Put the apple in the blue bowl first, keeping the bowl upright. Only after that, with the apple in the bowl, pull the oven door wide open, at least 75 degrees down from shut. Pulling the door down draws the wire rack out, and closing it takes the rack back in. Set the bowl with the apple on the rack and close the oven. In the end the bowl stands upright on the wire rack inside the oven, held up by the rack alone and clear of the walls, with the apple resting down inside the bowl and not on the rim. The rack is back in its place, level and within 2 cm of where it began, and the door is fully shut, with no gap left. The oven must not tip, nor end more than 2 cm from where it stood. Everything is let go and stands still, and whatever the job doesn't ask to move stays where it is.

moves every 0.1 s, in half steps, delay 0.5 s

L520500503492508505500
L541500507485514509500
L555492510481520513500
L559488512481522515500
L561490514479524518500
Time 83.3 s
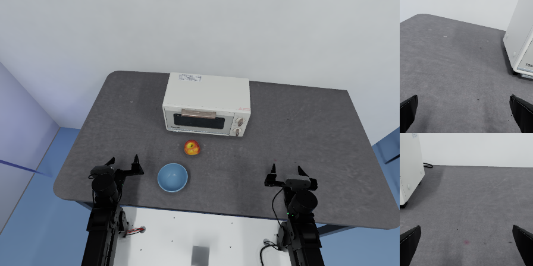C557 R589686332512520597599496488092 L433689343501528596599484504092

L563492514477524518500
L563492514477524518500
L563496512477524518500
L563498510475524518500
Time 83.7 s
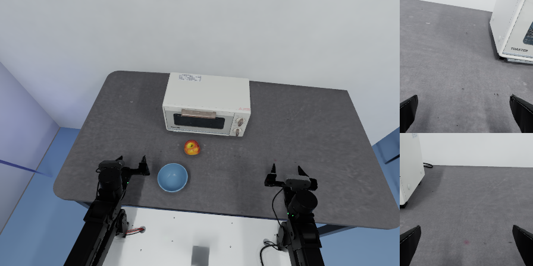C557 R589686332512520597599496488092 L440690344509538592599487495092

L563498508475524518500
L563498508475526516500
L565500507473526516500
L567500505473528516500
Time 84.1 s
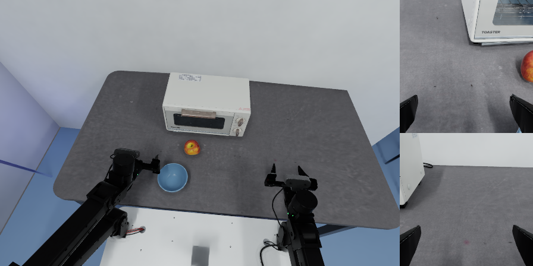C557 R589686332512520597599496488092 L455689346521555581597496477092

L568502503473528518500
L571506507473528518500
L571512507473528516500
L544512501483518511500
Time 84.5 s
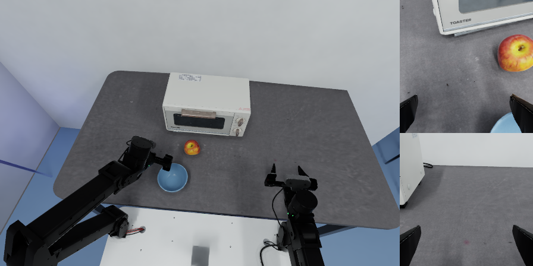C557 R589686332512520597599496488092 L467688349525570566593502463092

L534520504486514507500
L535524510488512507500
L539526509488512507500
L530518506492510505500
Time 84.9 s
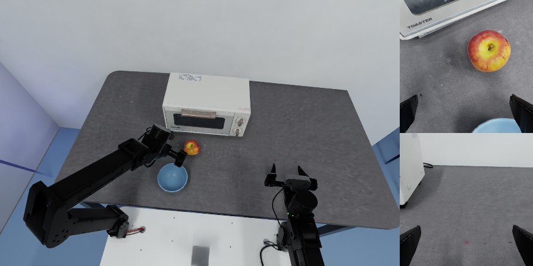C557 R589686332512520597599496488092 L480689351527583548585503447092

L524516504494508502500
L520516505494506502500
L518514503496506502500
L516512503496506502500
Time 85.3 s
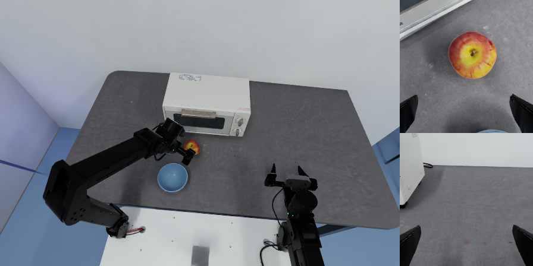C557 R589686332512520597599496488092 L487692353526588538580502440092

L516512503496506502500
L514510503
L514510501
L514510501
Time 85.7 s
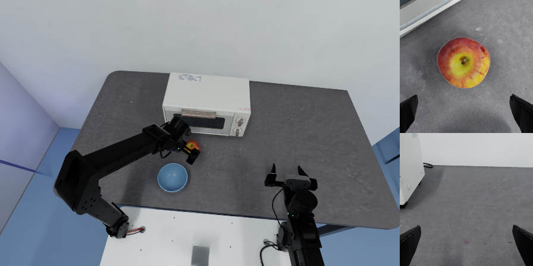C557 R589686332512520597599496488092 L491695354526590535578501438092

L512508501
L508504501
L506502500
L506504500
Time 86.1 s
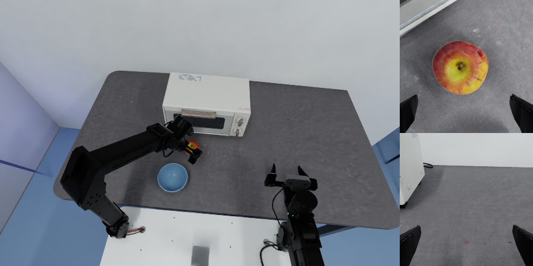C557 R589686332512520597599496488092 L493697355526591533577501436092

L506504500
L504504500
L504502498
L504504498
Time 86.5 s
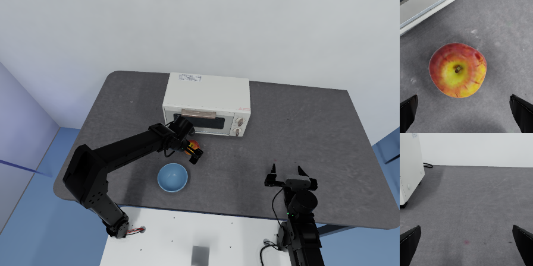C557 R589686332512520597599496488092 L494698356526591532577501436092

L504504498
L504504498
L504502498
L504502498
L504504500
L507514510
L512522521
L514532531
L515536537
L516538531
L516536521
L513526513500502500495
L509516509500502500495
L504508504500502500460
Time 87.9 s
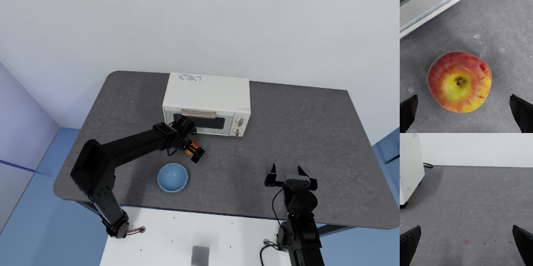C557 R589686332512520597599496488092 L496703359526591532577501436092

L502504504500502500460
L502504502498502500460
L500504502498502500460
L500494500498500500460
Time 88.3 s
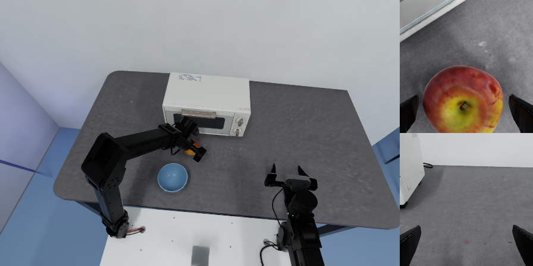C557 R589686332512520597599496488092 L498708363525591532576501436089

L500482498
L498450496
L498420496
L493406484500500502490
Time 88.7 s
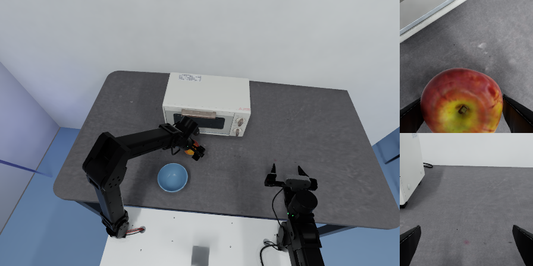C557 R589686332512520597599496488092 L498709363526591531576501435074

L484408471
L470442450494502504490
L462470441494500504490
L464490440494500504490
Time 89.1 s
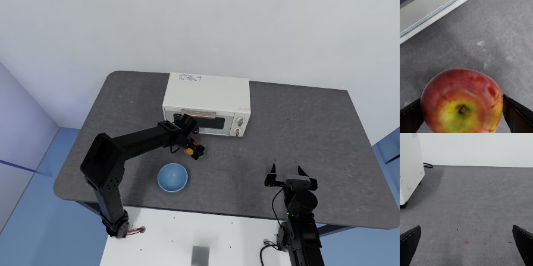C557 R589686332512520597599496488092 L497703363525592530576500435074

L465496438496500504490
L463498438498500504490
L464498440496500504490
L466502448
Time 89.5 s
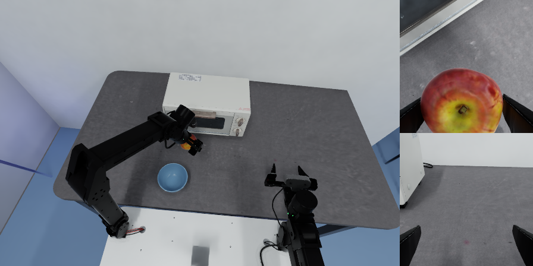C557 R589686332512520597599496488092 L494688357526592529575500434074

L471504456498498504490
L477504464
L484502473
L486504479
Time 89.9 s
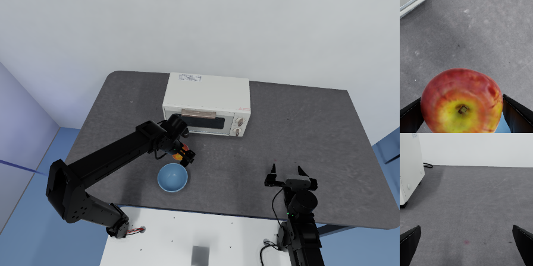C557 R589686332512520597599496488092 L488687346524593527575500434074

L489506483
L489504487
L491504491
L493504490500500502490
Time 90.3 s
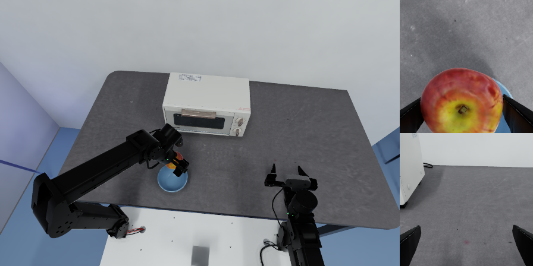C557 R589686332512520597599496488092 L482688336522594525575500434074

L495502492
L495502492
L493502490
L496502494
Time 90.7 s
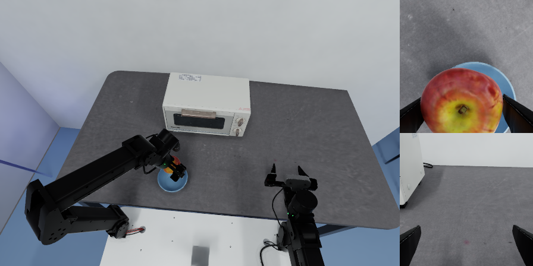C557 R589686332512520597599496488092 L479689332522594525575500434074

hold
hold
hold
hold
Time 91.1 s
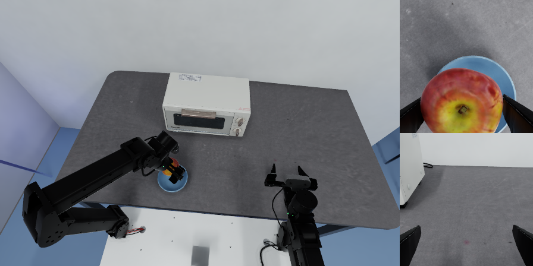C557 R589686332512520597599496488092 L478690330521595525575500434074

R485496509499498510500 L504514494
R467490518499498520500 L507528487
R452474528502498532491 L509540487
R446458536507500542491 L510544493
R445456538507500546490 L506546500
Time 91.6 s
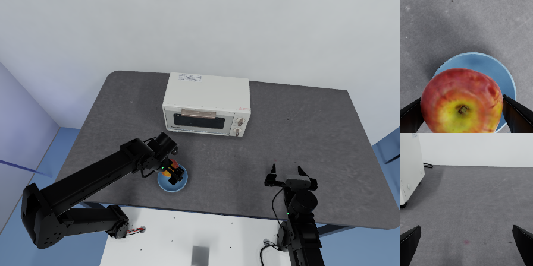C557 R589686332512520597599496488092 L478690330521595525575501434074

R443458538505500548494 L504546504
R441458538505500548491 L504534506
R441462538505500548494 L504522506
R441462538503498546492 L502508506502498498514
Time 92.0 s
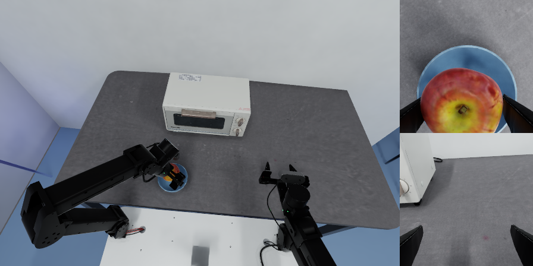C557 R581687336506526596599508491086 L479696327520595524575501434074

R441462538503498546494 L500504504500500498509
R439464538503498546491 L500502502500500500506
R436466537501496548494
R437466539501496548492 L498484496
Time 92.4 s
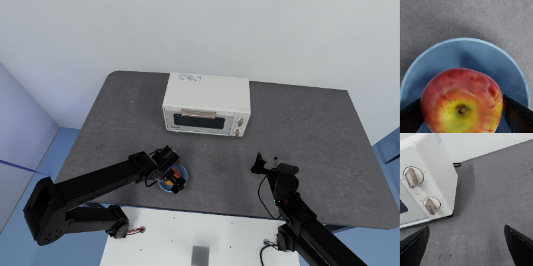C557 R569683342497527596594534493074 L479704327520595524575501434074

R433468539501496546494 L496466494500498500500
R432470537501496546491 L490444495502496494492
R432472537501496546494 L482436495501494492492
R435474539501496546492 L472456506505488482474
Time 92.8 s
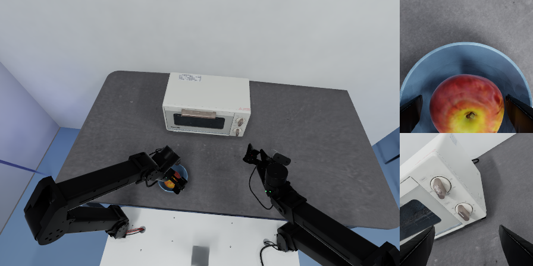C557 R558679349489527596581558493064 L480705327521594526575501434082

R433474539501494546494 L467482514508482473478
R432476537501494546491 L468502522510482469472
R432478537501494546494 L470506528512482467481
R460484523500496530500 L485504517507490479491
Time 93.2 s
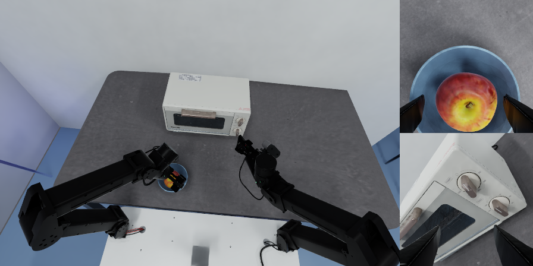C557 R546676356480523595562578494053 L479696327524593528576500435077

R463484519502496526494 L491506515507494483490
R460486523500498528494 L485514517507494483491
R458488523500496528500 L483516515507494483495
R473488514501498518500 L495506510505500490500
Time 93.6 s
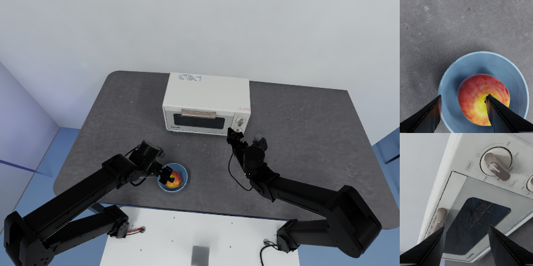C557 R534673364472517594538592494042 L472693331534586538584490446041

R477490512501498514500 L498502506504502494500
R477492514501498514500 L498502504
R477494514501498514500 L498504502502500496500
R479492510501498512500
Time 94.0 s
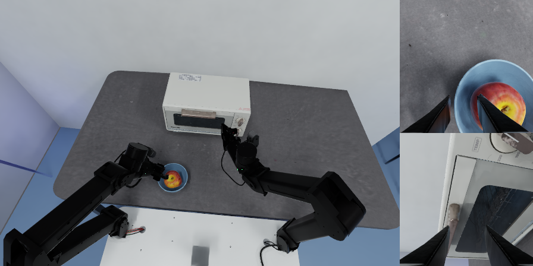C557 R526672368468513594521598494036 L468695334541580545586483452027

R481492509501498510500 L500504500
R484494507501498508500 L500502502500500496500
R484496507501498508494
R481494509501498510494
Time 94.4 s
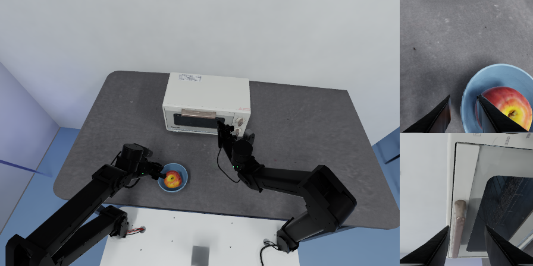C557 R523671370466510594513599494035 L467695336543577547586481453027

R484494507500498506500
R490496503
R494498502
R494498502
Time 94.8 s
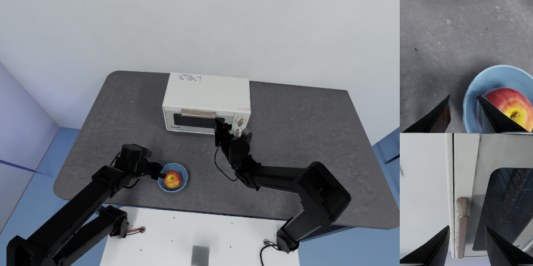C557 R520671372465508593506600494034 L467696336544576548586480453027

R494498502
R494498502
R494498502
R494500502
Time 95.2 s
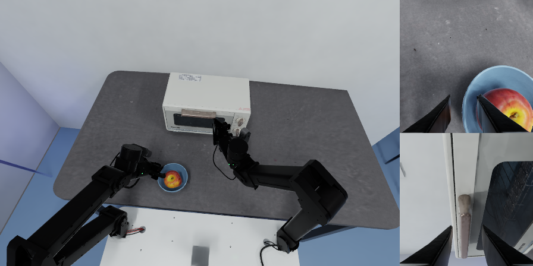C557 R519670372465506593503600494030 L467696336544576548586479453027

R494500502
R496500502
R494500502
R494498502
R496498502
R496500500
R489500515 L504520498
R484500527 L508538497
R484500533 L510544499
R484502531 L512540505
R488504523 L511530507
R489506517 L507522508
R493504511500500500470 L504510506502498500474
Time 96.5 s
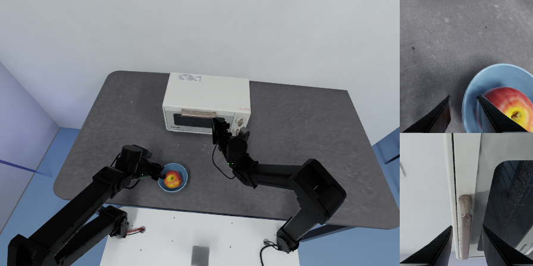C557 R518670374465506593503600495030 L467699336545576547585479453027

R496502506500500500470 L502502504502498500474
R496502504498500498485 L500500502502498500488
R496506504498500498487 L498502502500498500494
R495510488502500498487 L498492502500498502494
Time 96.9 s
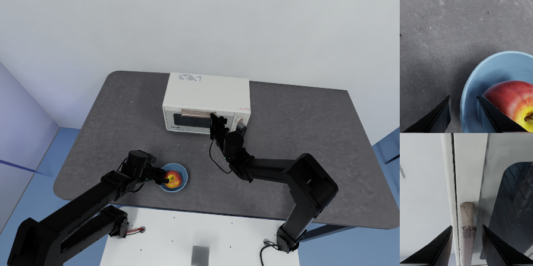C557 R516670378465506594502600495030 L469706335545576546585478452027

R492510473506500498487 L498484502500498502494
R491516453512500497490 L500464502500496500494
R490522441514498497490 L504442504502496498494
R490528439516500497490 L507424508502486498494
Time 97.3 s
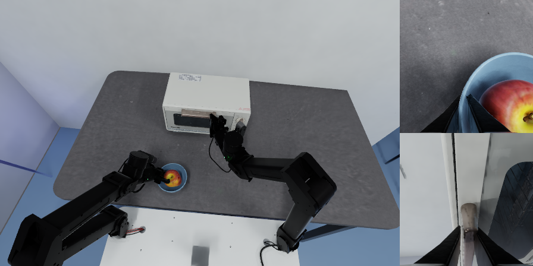C557 R516670379465505594502600495014 L470708336546576547585478452007

R490530445514500497490 L507426508500480498494
R493522460510500497490 L502448506500482498494
R494522468508498495490 L503456508500478498494
R494524470508500495490 L505456508502474498494
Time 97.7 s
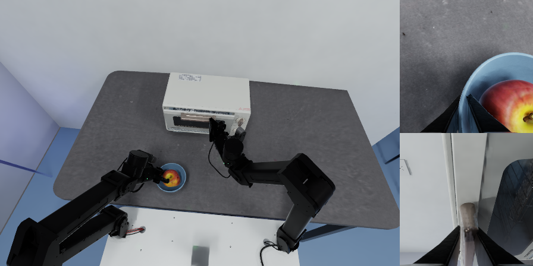C557 R515670375465501594502600500015 L469706335543577546586480453007

R494522470508500497490 L505454512504474496494
R495518480 L501468510502480496494
R495512486 L501472510502482496494
R495512488 L503472508504484496494
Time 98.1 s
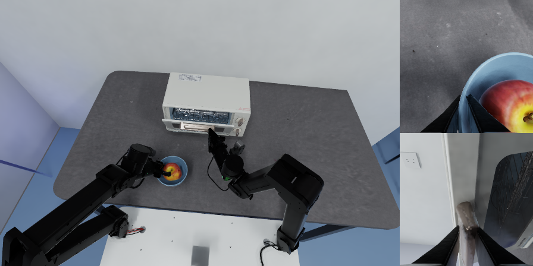C557 R514674365465491593503599510017 L470694336538577551590481461007

R495512488502500498490 L505468510504486496494
R495512488 L503470510504486496494
R495510490 L503472510504486496494
R495508492500498498530 L503474510504486498494
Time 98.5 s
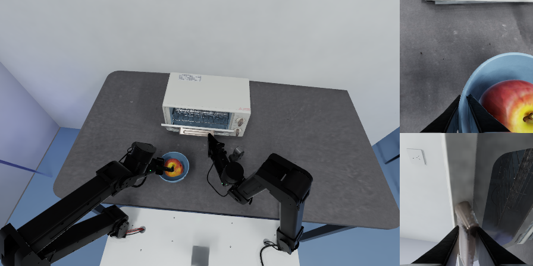C557 R514677361465487593503599515017 L470689337532577554594481471007

R495506492500498498530 L503474510504488498494
R496506496500500498522 L503480508504490498494
R496506500 L502484506506494496494
R496506500 L500486506506496496494
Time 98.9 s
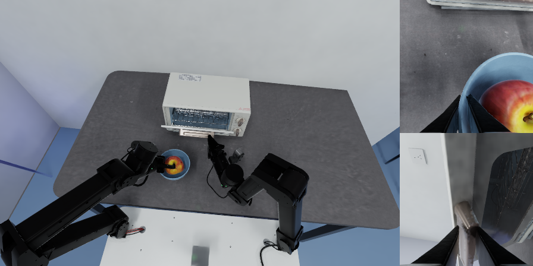C557 R514678360465486593503599516017 L471686338529578556596481478007

R496504500 L501486508504496496494
R496504500 L503488508504496498494
R496506500 L502488506
R496504500 L502486506504496496494
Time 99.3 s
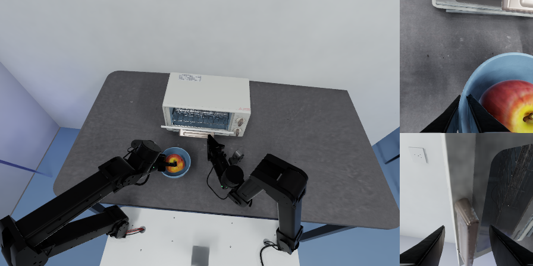C557 R513678359465486593503599516045 L471684338525578558597481483007

R496504500 L501486508504496496494
R496504500 L503486508506496498494
R496504500 L502486506506498498494
R496504500 L503486508506498496494
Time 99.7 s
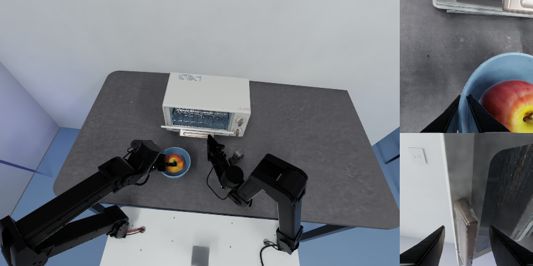C557 R514678359465486593503599516045 L471684338525578558597481483007

R496504500 L503486508504496496494
R498504500 L503486508504496496494
L502488506504498496494
L502486506504498496494
L502486506504498496494
L502488506504498496494
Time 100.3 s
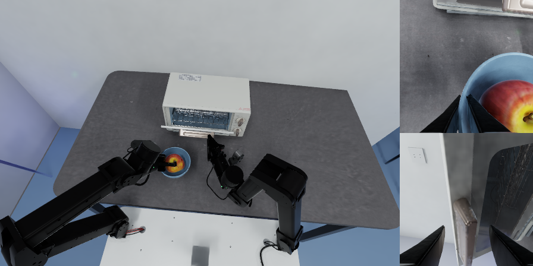C557 R513678359465486593503599516045 L471684338525578558597481484007

L504486506504498496494
L504486506504498498494
R512502493486500501509 L504488506504498498494
R525502488474500502509 L502486506506498496494
R535500491464500503508 L503486508506496496494
R538504497458500503500 L503486508506496496494
R534502502454500503500 L503488508
R530504504452498503500 L503488508504498498494
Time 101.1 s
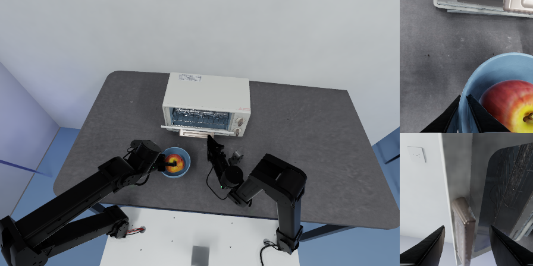C557 R514679359465488593504599515047 L471684338525578557597481484007

R529502506454498503500 L503488508504498498494
R527504506454498503500 L503486508506496498494
R523508510454500503500 L503486508506496496494
R521510513454500503500 L503486508506496496494
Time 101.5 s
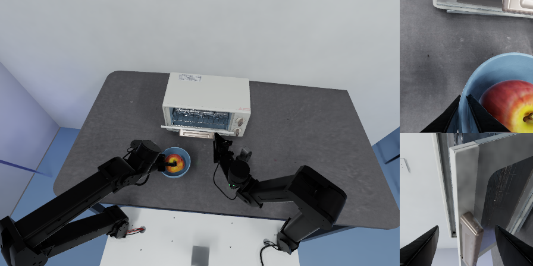C557 R520676357466506594502600495057 L471684338525578558597481484007

R519512515454500503496 L503486508506498496494
R519512515454500505500 L503486508504498496494
R514514505456500505491 L503488508504498496494
R510516493456502505493 L504488506504498496494
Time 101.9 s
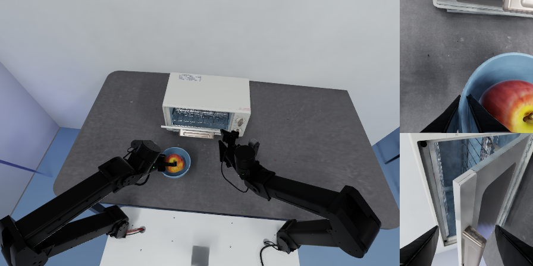C557 R525675359465531588500595467057 L471684338525578558597481484007

R502528474466502504488 L504486506504498496494
R501540458474502504491 L504486506504498496494
R499554452488502503493 L504488506504498498494
R499564452 L504488506504498498494
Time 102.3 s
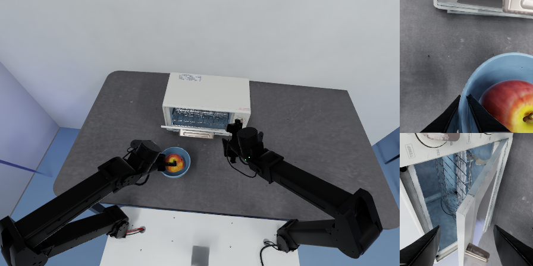C557 R529676362464553577498582442052 L470684338525578558597481484007

R500538476 L502486506506498496494
R499530488508504501500 L502486506506496496494
R499542488510504503500 L503486508506496496494
R500528496510506503500 L503488508
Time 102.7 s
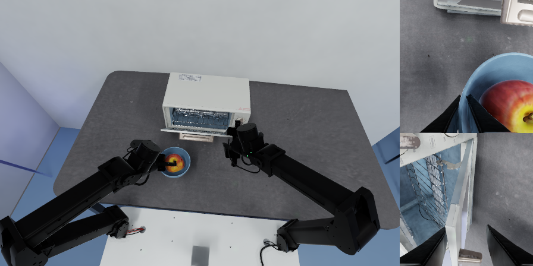C557 R529682357463566565497569428039 L470684338525578558597481484007

R500526502508506503500 L514488521506494498494
R498534506508506503500 L527488534506492498494
R499534508508506503500 L542484551510488495494
R501522510508504503500 L553480562512486493494
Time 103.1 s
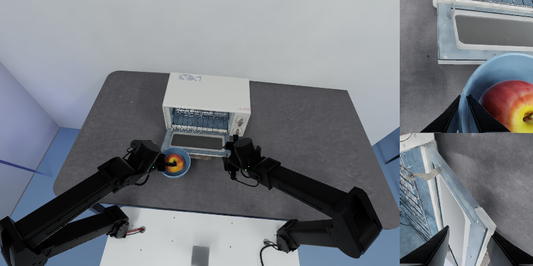C557 R529694350463568563499567426037 L471684338525578558597481484007

R501504512506504506500 L540480549512488493494
R501502508504504504500 L535480546512488493494
R500502506 L535482546510488495494
R502504504 L535482546510488495494
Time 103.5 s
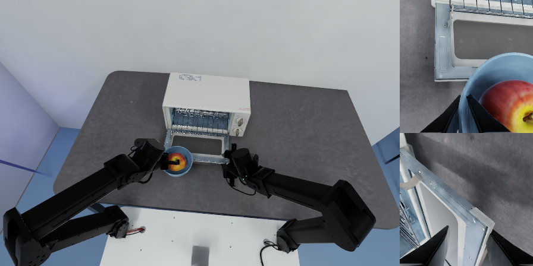C557 R529703347463568564499568427036 L472685340523579557597482485007

R502502504 L527480534510490493494
R502498504 L522482528508492495494
R502496504 L520482527508492495494
R502496504 L518482525508492495494
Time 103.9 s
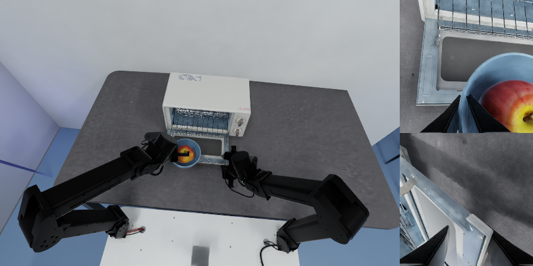C557 R529707348463565566498570429036 L481685349520577561598483490007

R502496504 L516482523508492495494
R502496504 L516484523508492495494
R502498502 L511484519508494495494
L511482519508494495494
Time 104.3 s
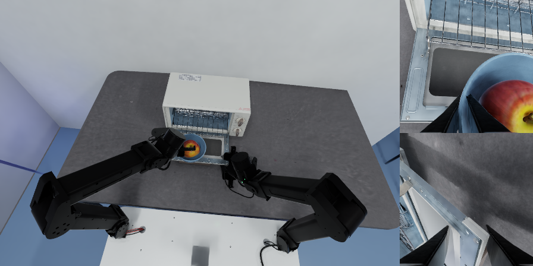C557 R529708348463565566498570429036 L485685354518576562598482493007

L514482521508494495494
L511484517508494495494
L505484512508494497494
L505482510506494498494
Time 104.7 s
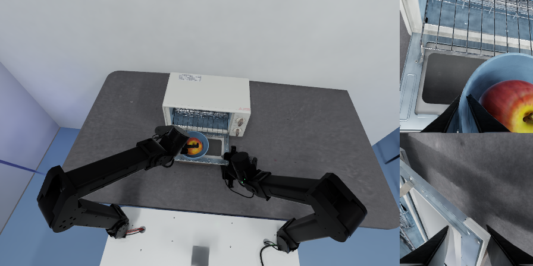C557 R529707348463565567497571429036 L487685356517576563598482495007

L503484510506496498494
L503486508506496498494
L503486508506496498494
L503486508506496498494
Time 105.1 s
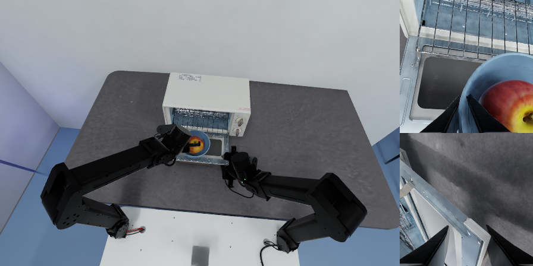C557 R529707348463565567497571430036 L489685358517575564598482495007

L503486508506496498494
L503486508506496498494
L503486508506496498494
L503488508506496496494
L502490506
L500494502
hold
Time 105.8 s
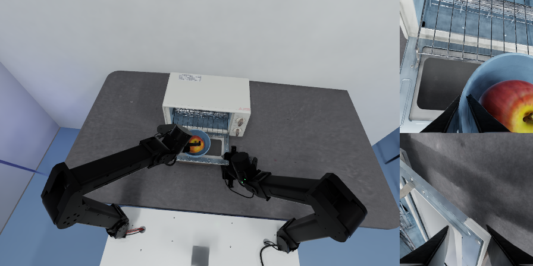C557 R529707348463565567497571430036 L489685358516575564598482496007

hold
hold
hold
hold
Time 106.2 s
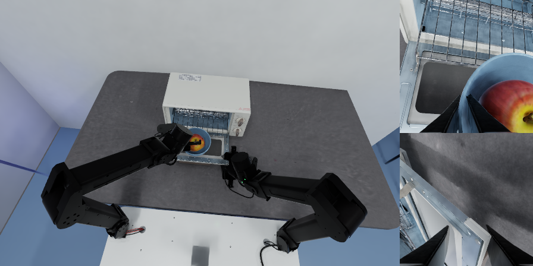C557 R529707348463565567497571430036 L489684359517573566598481497007

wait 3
L503500518
L504500534
L508500558
L511500569502502500494
L513500575
L514500577502504500494
L511498547
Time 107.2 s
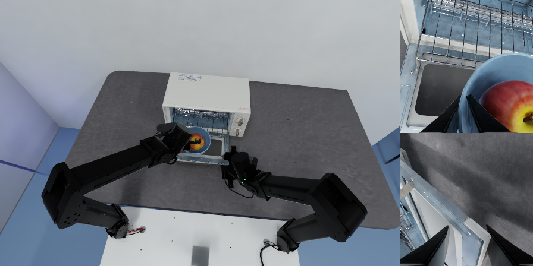C557 R529707348463565567497571430036 L489683361516573567598480498007

L509500539
L511502545500506498494
L507510542
L506516526
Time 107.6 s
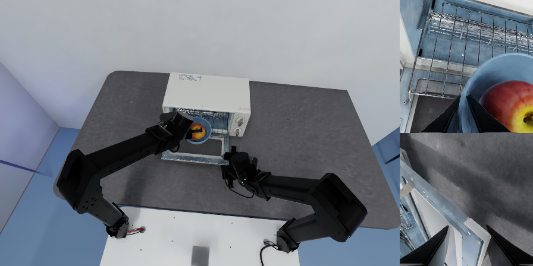C557 R529707348463565567497571430036 L491684374515572568598481499007

L507516514
L507514510
L504508506
L504508504
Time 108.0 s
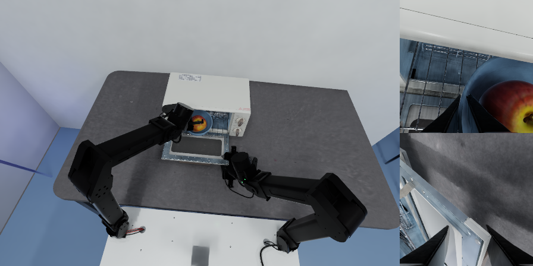C557 R529707348463565567497571430036 L492684383516571569598480498007

L502506502498502500515
L502506500498502500515
L502506500498502500510
L502510496
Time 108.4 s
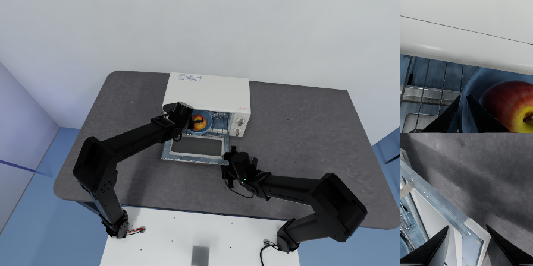C557 R529707348463565567497571430036 L492686386516571569598480498007

L497498484
L494486474
L489476459494504504500
L484478449492502507500
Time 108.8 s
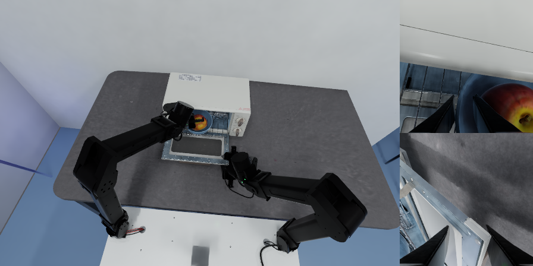C557 R529707348463565567497571430036 L492685386517570570598479498020

L480486443492502507500
L478498445492502505500
L480506451492502507500
L488510467492500507500
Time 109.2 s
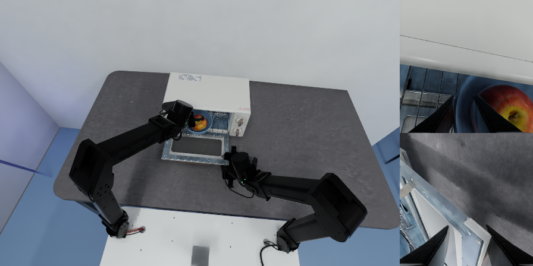C557 R529707348463565567496571430036 L492680385518568571597477497020

L488514471492500507500
L486516469492502505500
L488514471492502505500
L492514474492502505500
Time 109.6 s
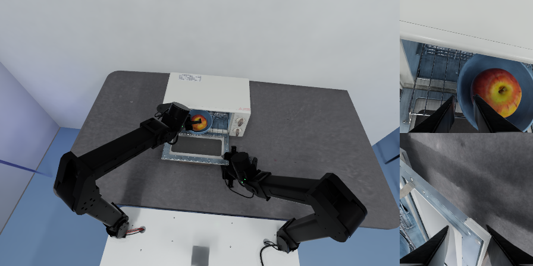C557 R529707348463565567496571430036 L490674376518568571597477496020

L492516476492502507500
L490516479494502506500
L491514481494502506500
L490514479494502504500
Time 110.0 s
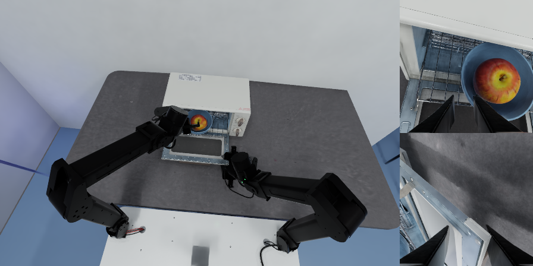C557 R529707348463565567496571430036 L488672371518568571597477497020

L491516483494500504500
L493518488492500507500
L495518492492502507500
L495518492492502507500
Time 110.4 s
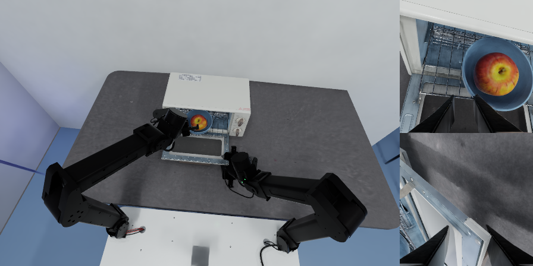C557 R529707348463565567496571430036 L488672368518568571597478497020

L497516492494502504500
L498514494494502504500
L498514494494502504500
L498514494494502504500
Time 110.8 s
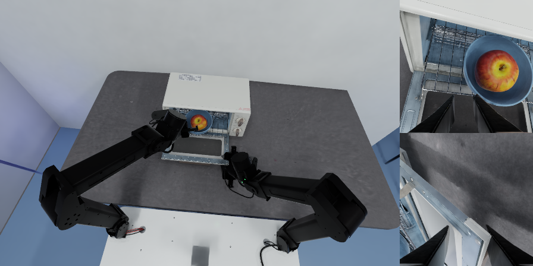C557 R529707348463565567496571430036 L487672367518568571597477497020

L498514494494502504500
L498514494494502504500
L498512494496502504500
L500508496
L500506498
L500506498
L500506498
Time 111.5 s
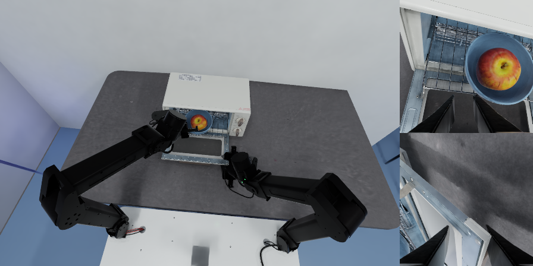C557 R529707348463565567496571430036 L487672367517569570598478497020

L500506498
L500506498
L500504498
L500504498
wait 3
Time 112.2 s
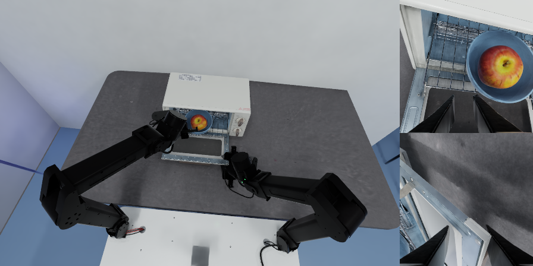C557 R529707348463565567496571430036 L486673366517570569598479497020

hold
R500482502 L485498483498504500513
R500464502 L469496466500508500513
R500450506502500500500 L457492453500512500530
R499440510 L452490449500514500525
R497430518508500501500 L450492445500514500512
R498424526510500501500 L450492443500514500522
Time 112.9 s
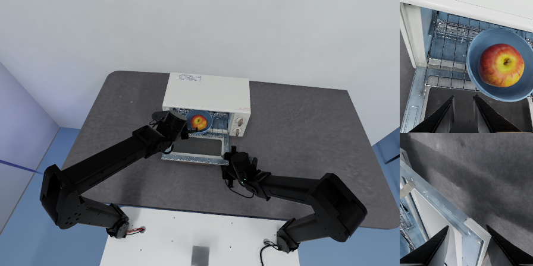C557 R529707348463565567496571430036 L486674366517571569598480496023

R500420534512500501500 L450492443500516502521
R500428534512502503500 L461494455498514502510
R499428542512502503510 L469498462498510502512
R502426550512502501510 L469498464500510500512
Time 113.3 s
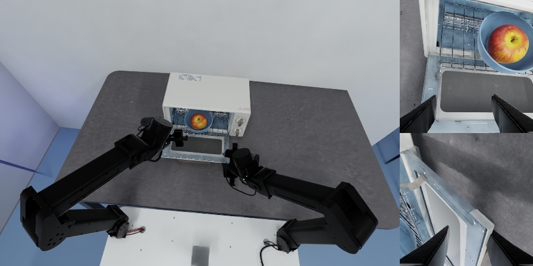C557 R529700348464566566497570428036 L478672356523570567597479489056

R503440542510500501505 L476496474500508500506
R503444544514502499511 L487496483500506500505
R504442550516502497511 L491498489
R503450544514502497506 L493498492
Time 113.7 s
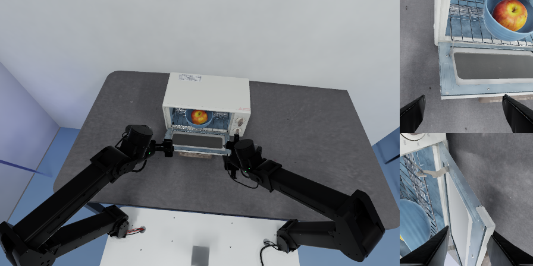C557 R529689352464564567497572430039 L469670347528570565596479481079

R506450550520504495508 L498498496
R506448560524506492508
R506454552522506494500
R508456560524508494500
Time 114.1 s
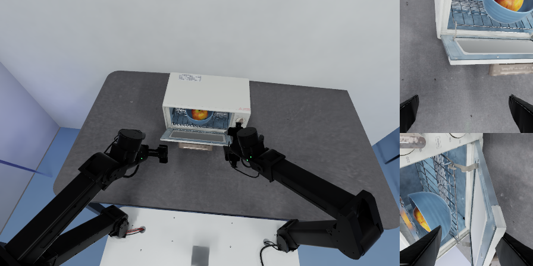C557 R529679359464560571497575434054 L465670342531570564595479477090

R507460568527510492500
R506468554522508494500
R505476544516504497500
R503484546512502497500
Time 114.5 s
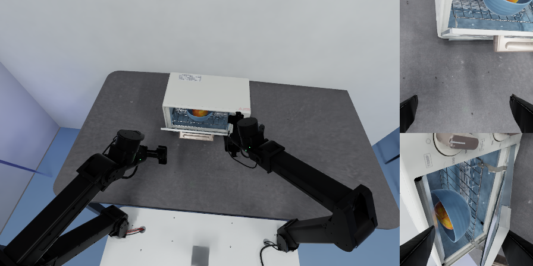C557 R530671368467554577498581442065 L465670341531570564595479477091

R503490544510500497500
R503492536508500497500
R503490510506498498505
R505490488504498500505
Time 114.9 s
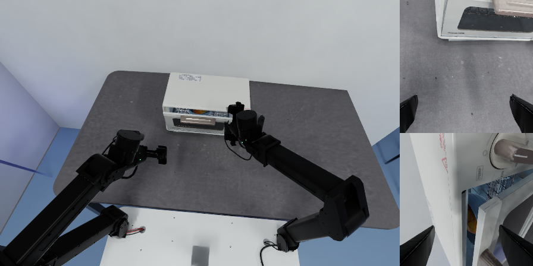C557 R531666378473545585498588453065 L465670341531570564595479477091

R513490461502498500511
R516490449502498500509
R511494461500498498505
R512498467498498498509
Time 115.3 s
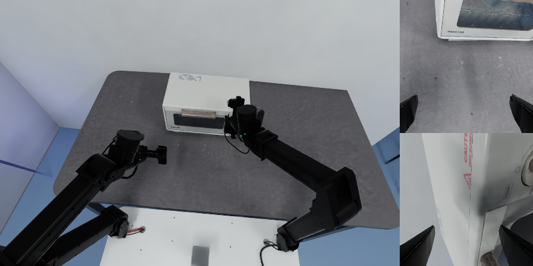C557 R532665385475541588498590457066 L465669341531570564595479477091

R512500467498498498508
R510498469
R506498475
R507500479500500500505
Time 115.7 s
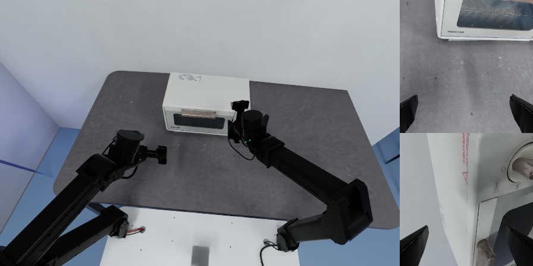C557 R535662378475539589498591459078 L465669341531570564595479477091

R505500484500500500505
R505500486
R505498486
R503500488
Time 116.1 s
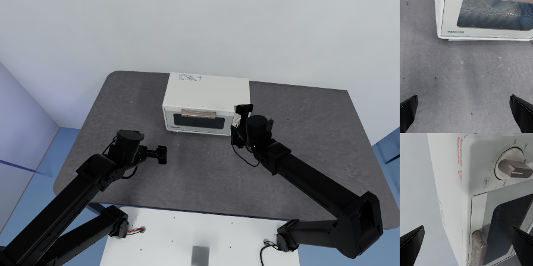C557 R537662372474539588499591459085 L465669341531570564595479477091

R501500490
R503502490
R502500494
hold
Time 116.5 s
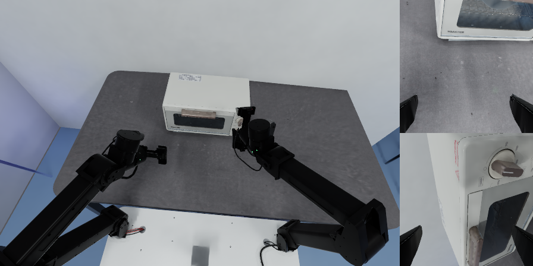C557 R538661369474539588498591459090 L465669341531570564595479477091

hold
hold
hold
hold
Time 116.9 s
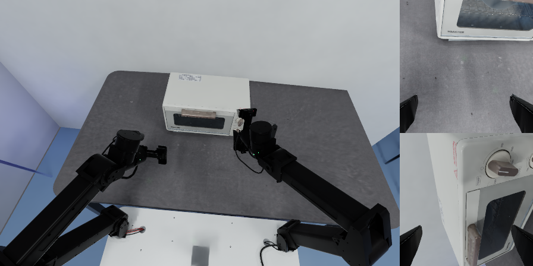C557 R539661367474539588498591459090 L465669341531570564595479477092

hold
hold
hold
hold
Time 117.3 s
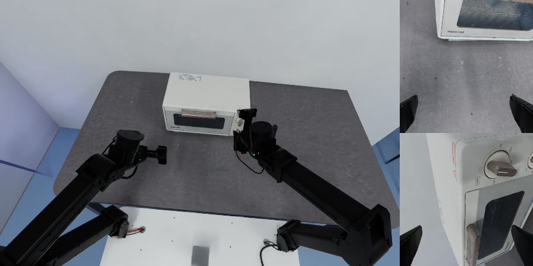C557 R539661366475539588499591459090 L465669341531570564595479477092

hold
hold
hold
hold
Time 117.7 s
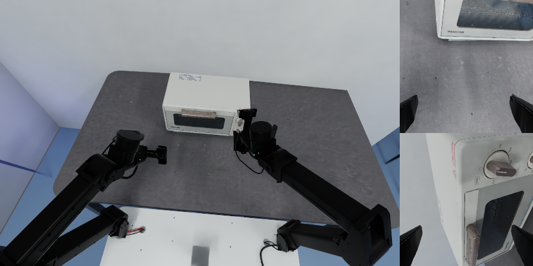C557 R539661366475540588499591459090 L465669341531570564595479477092

hold
hold
hold
hold
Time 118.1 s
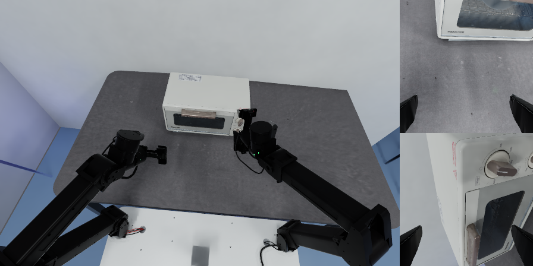C557 R539661366475539588499591459090 L465669341531570564595479477092

done
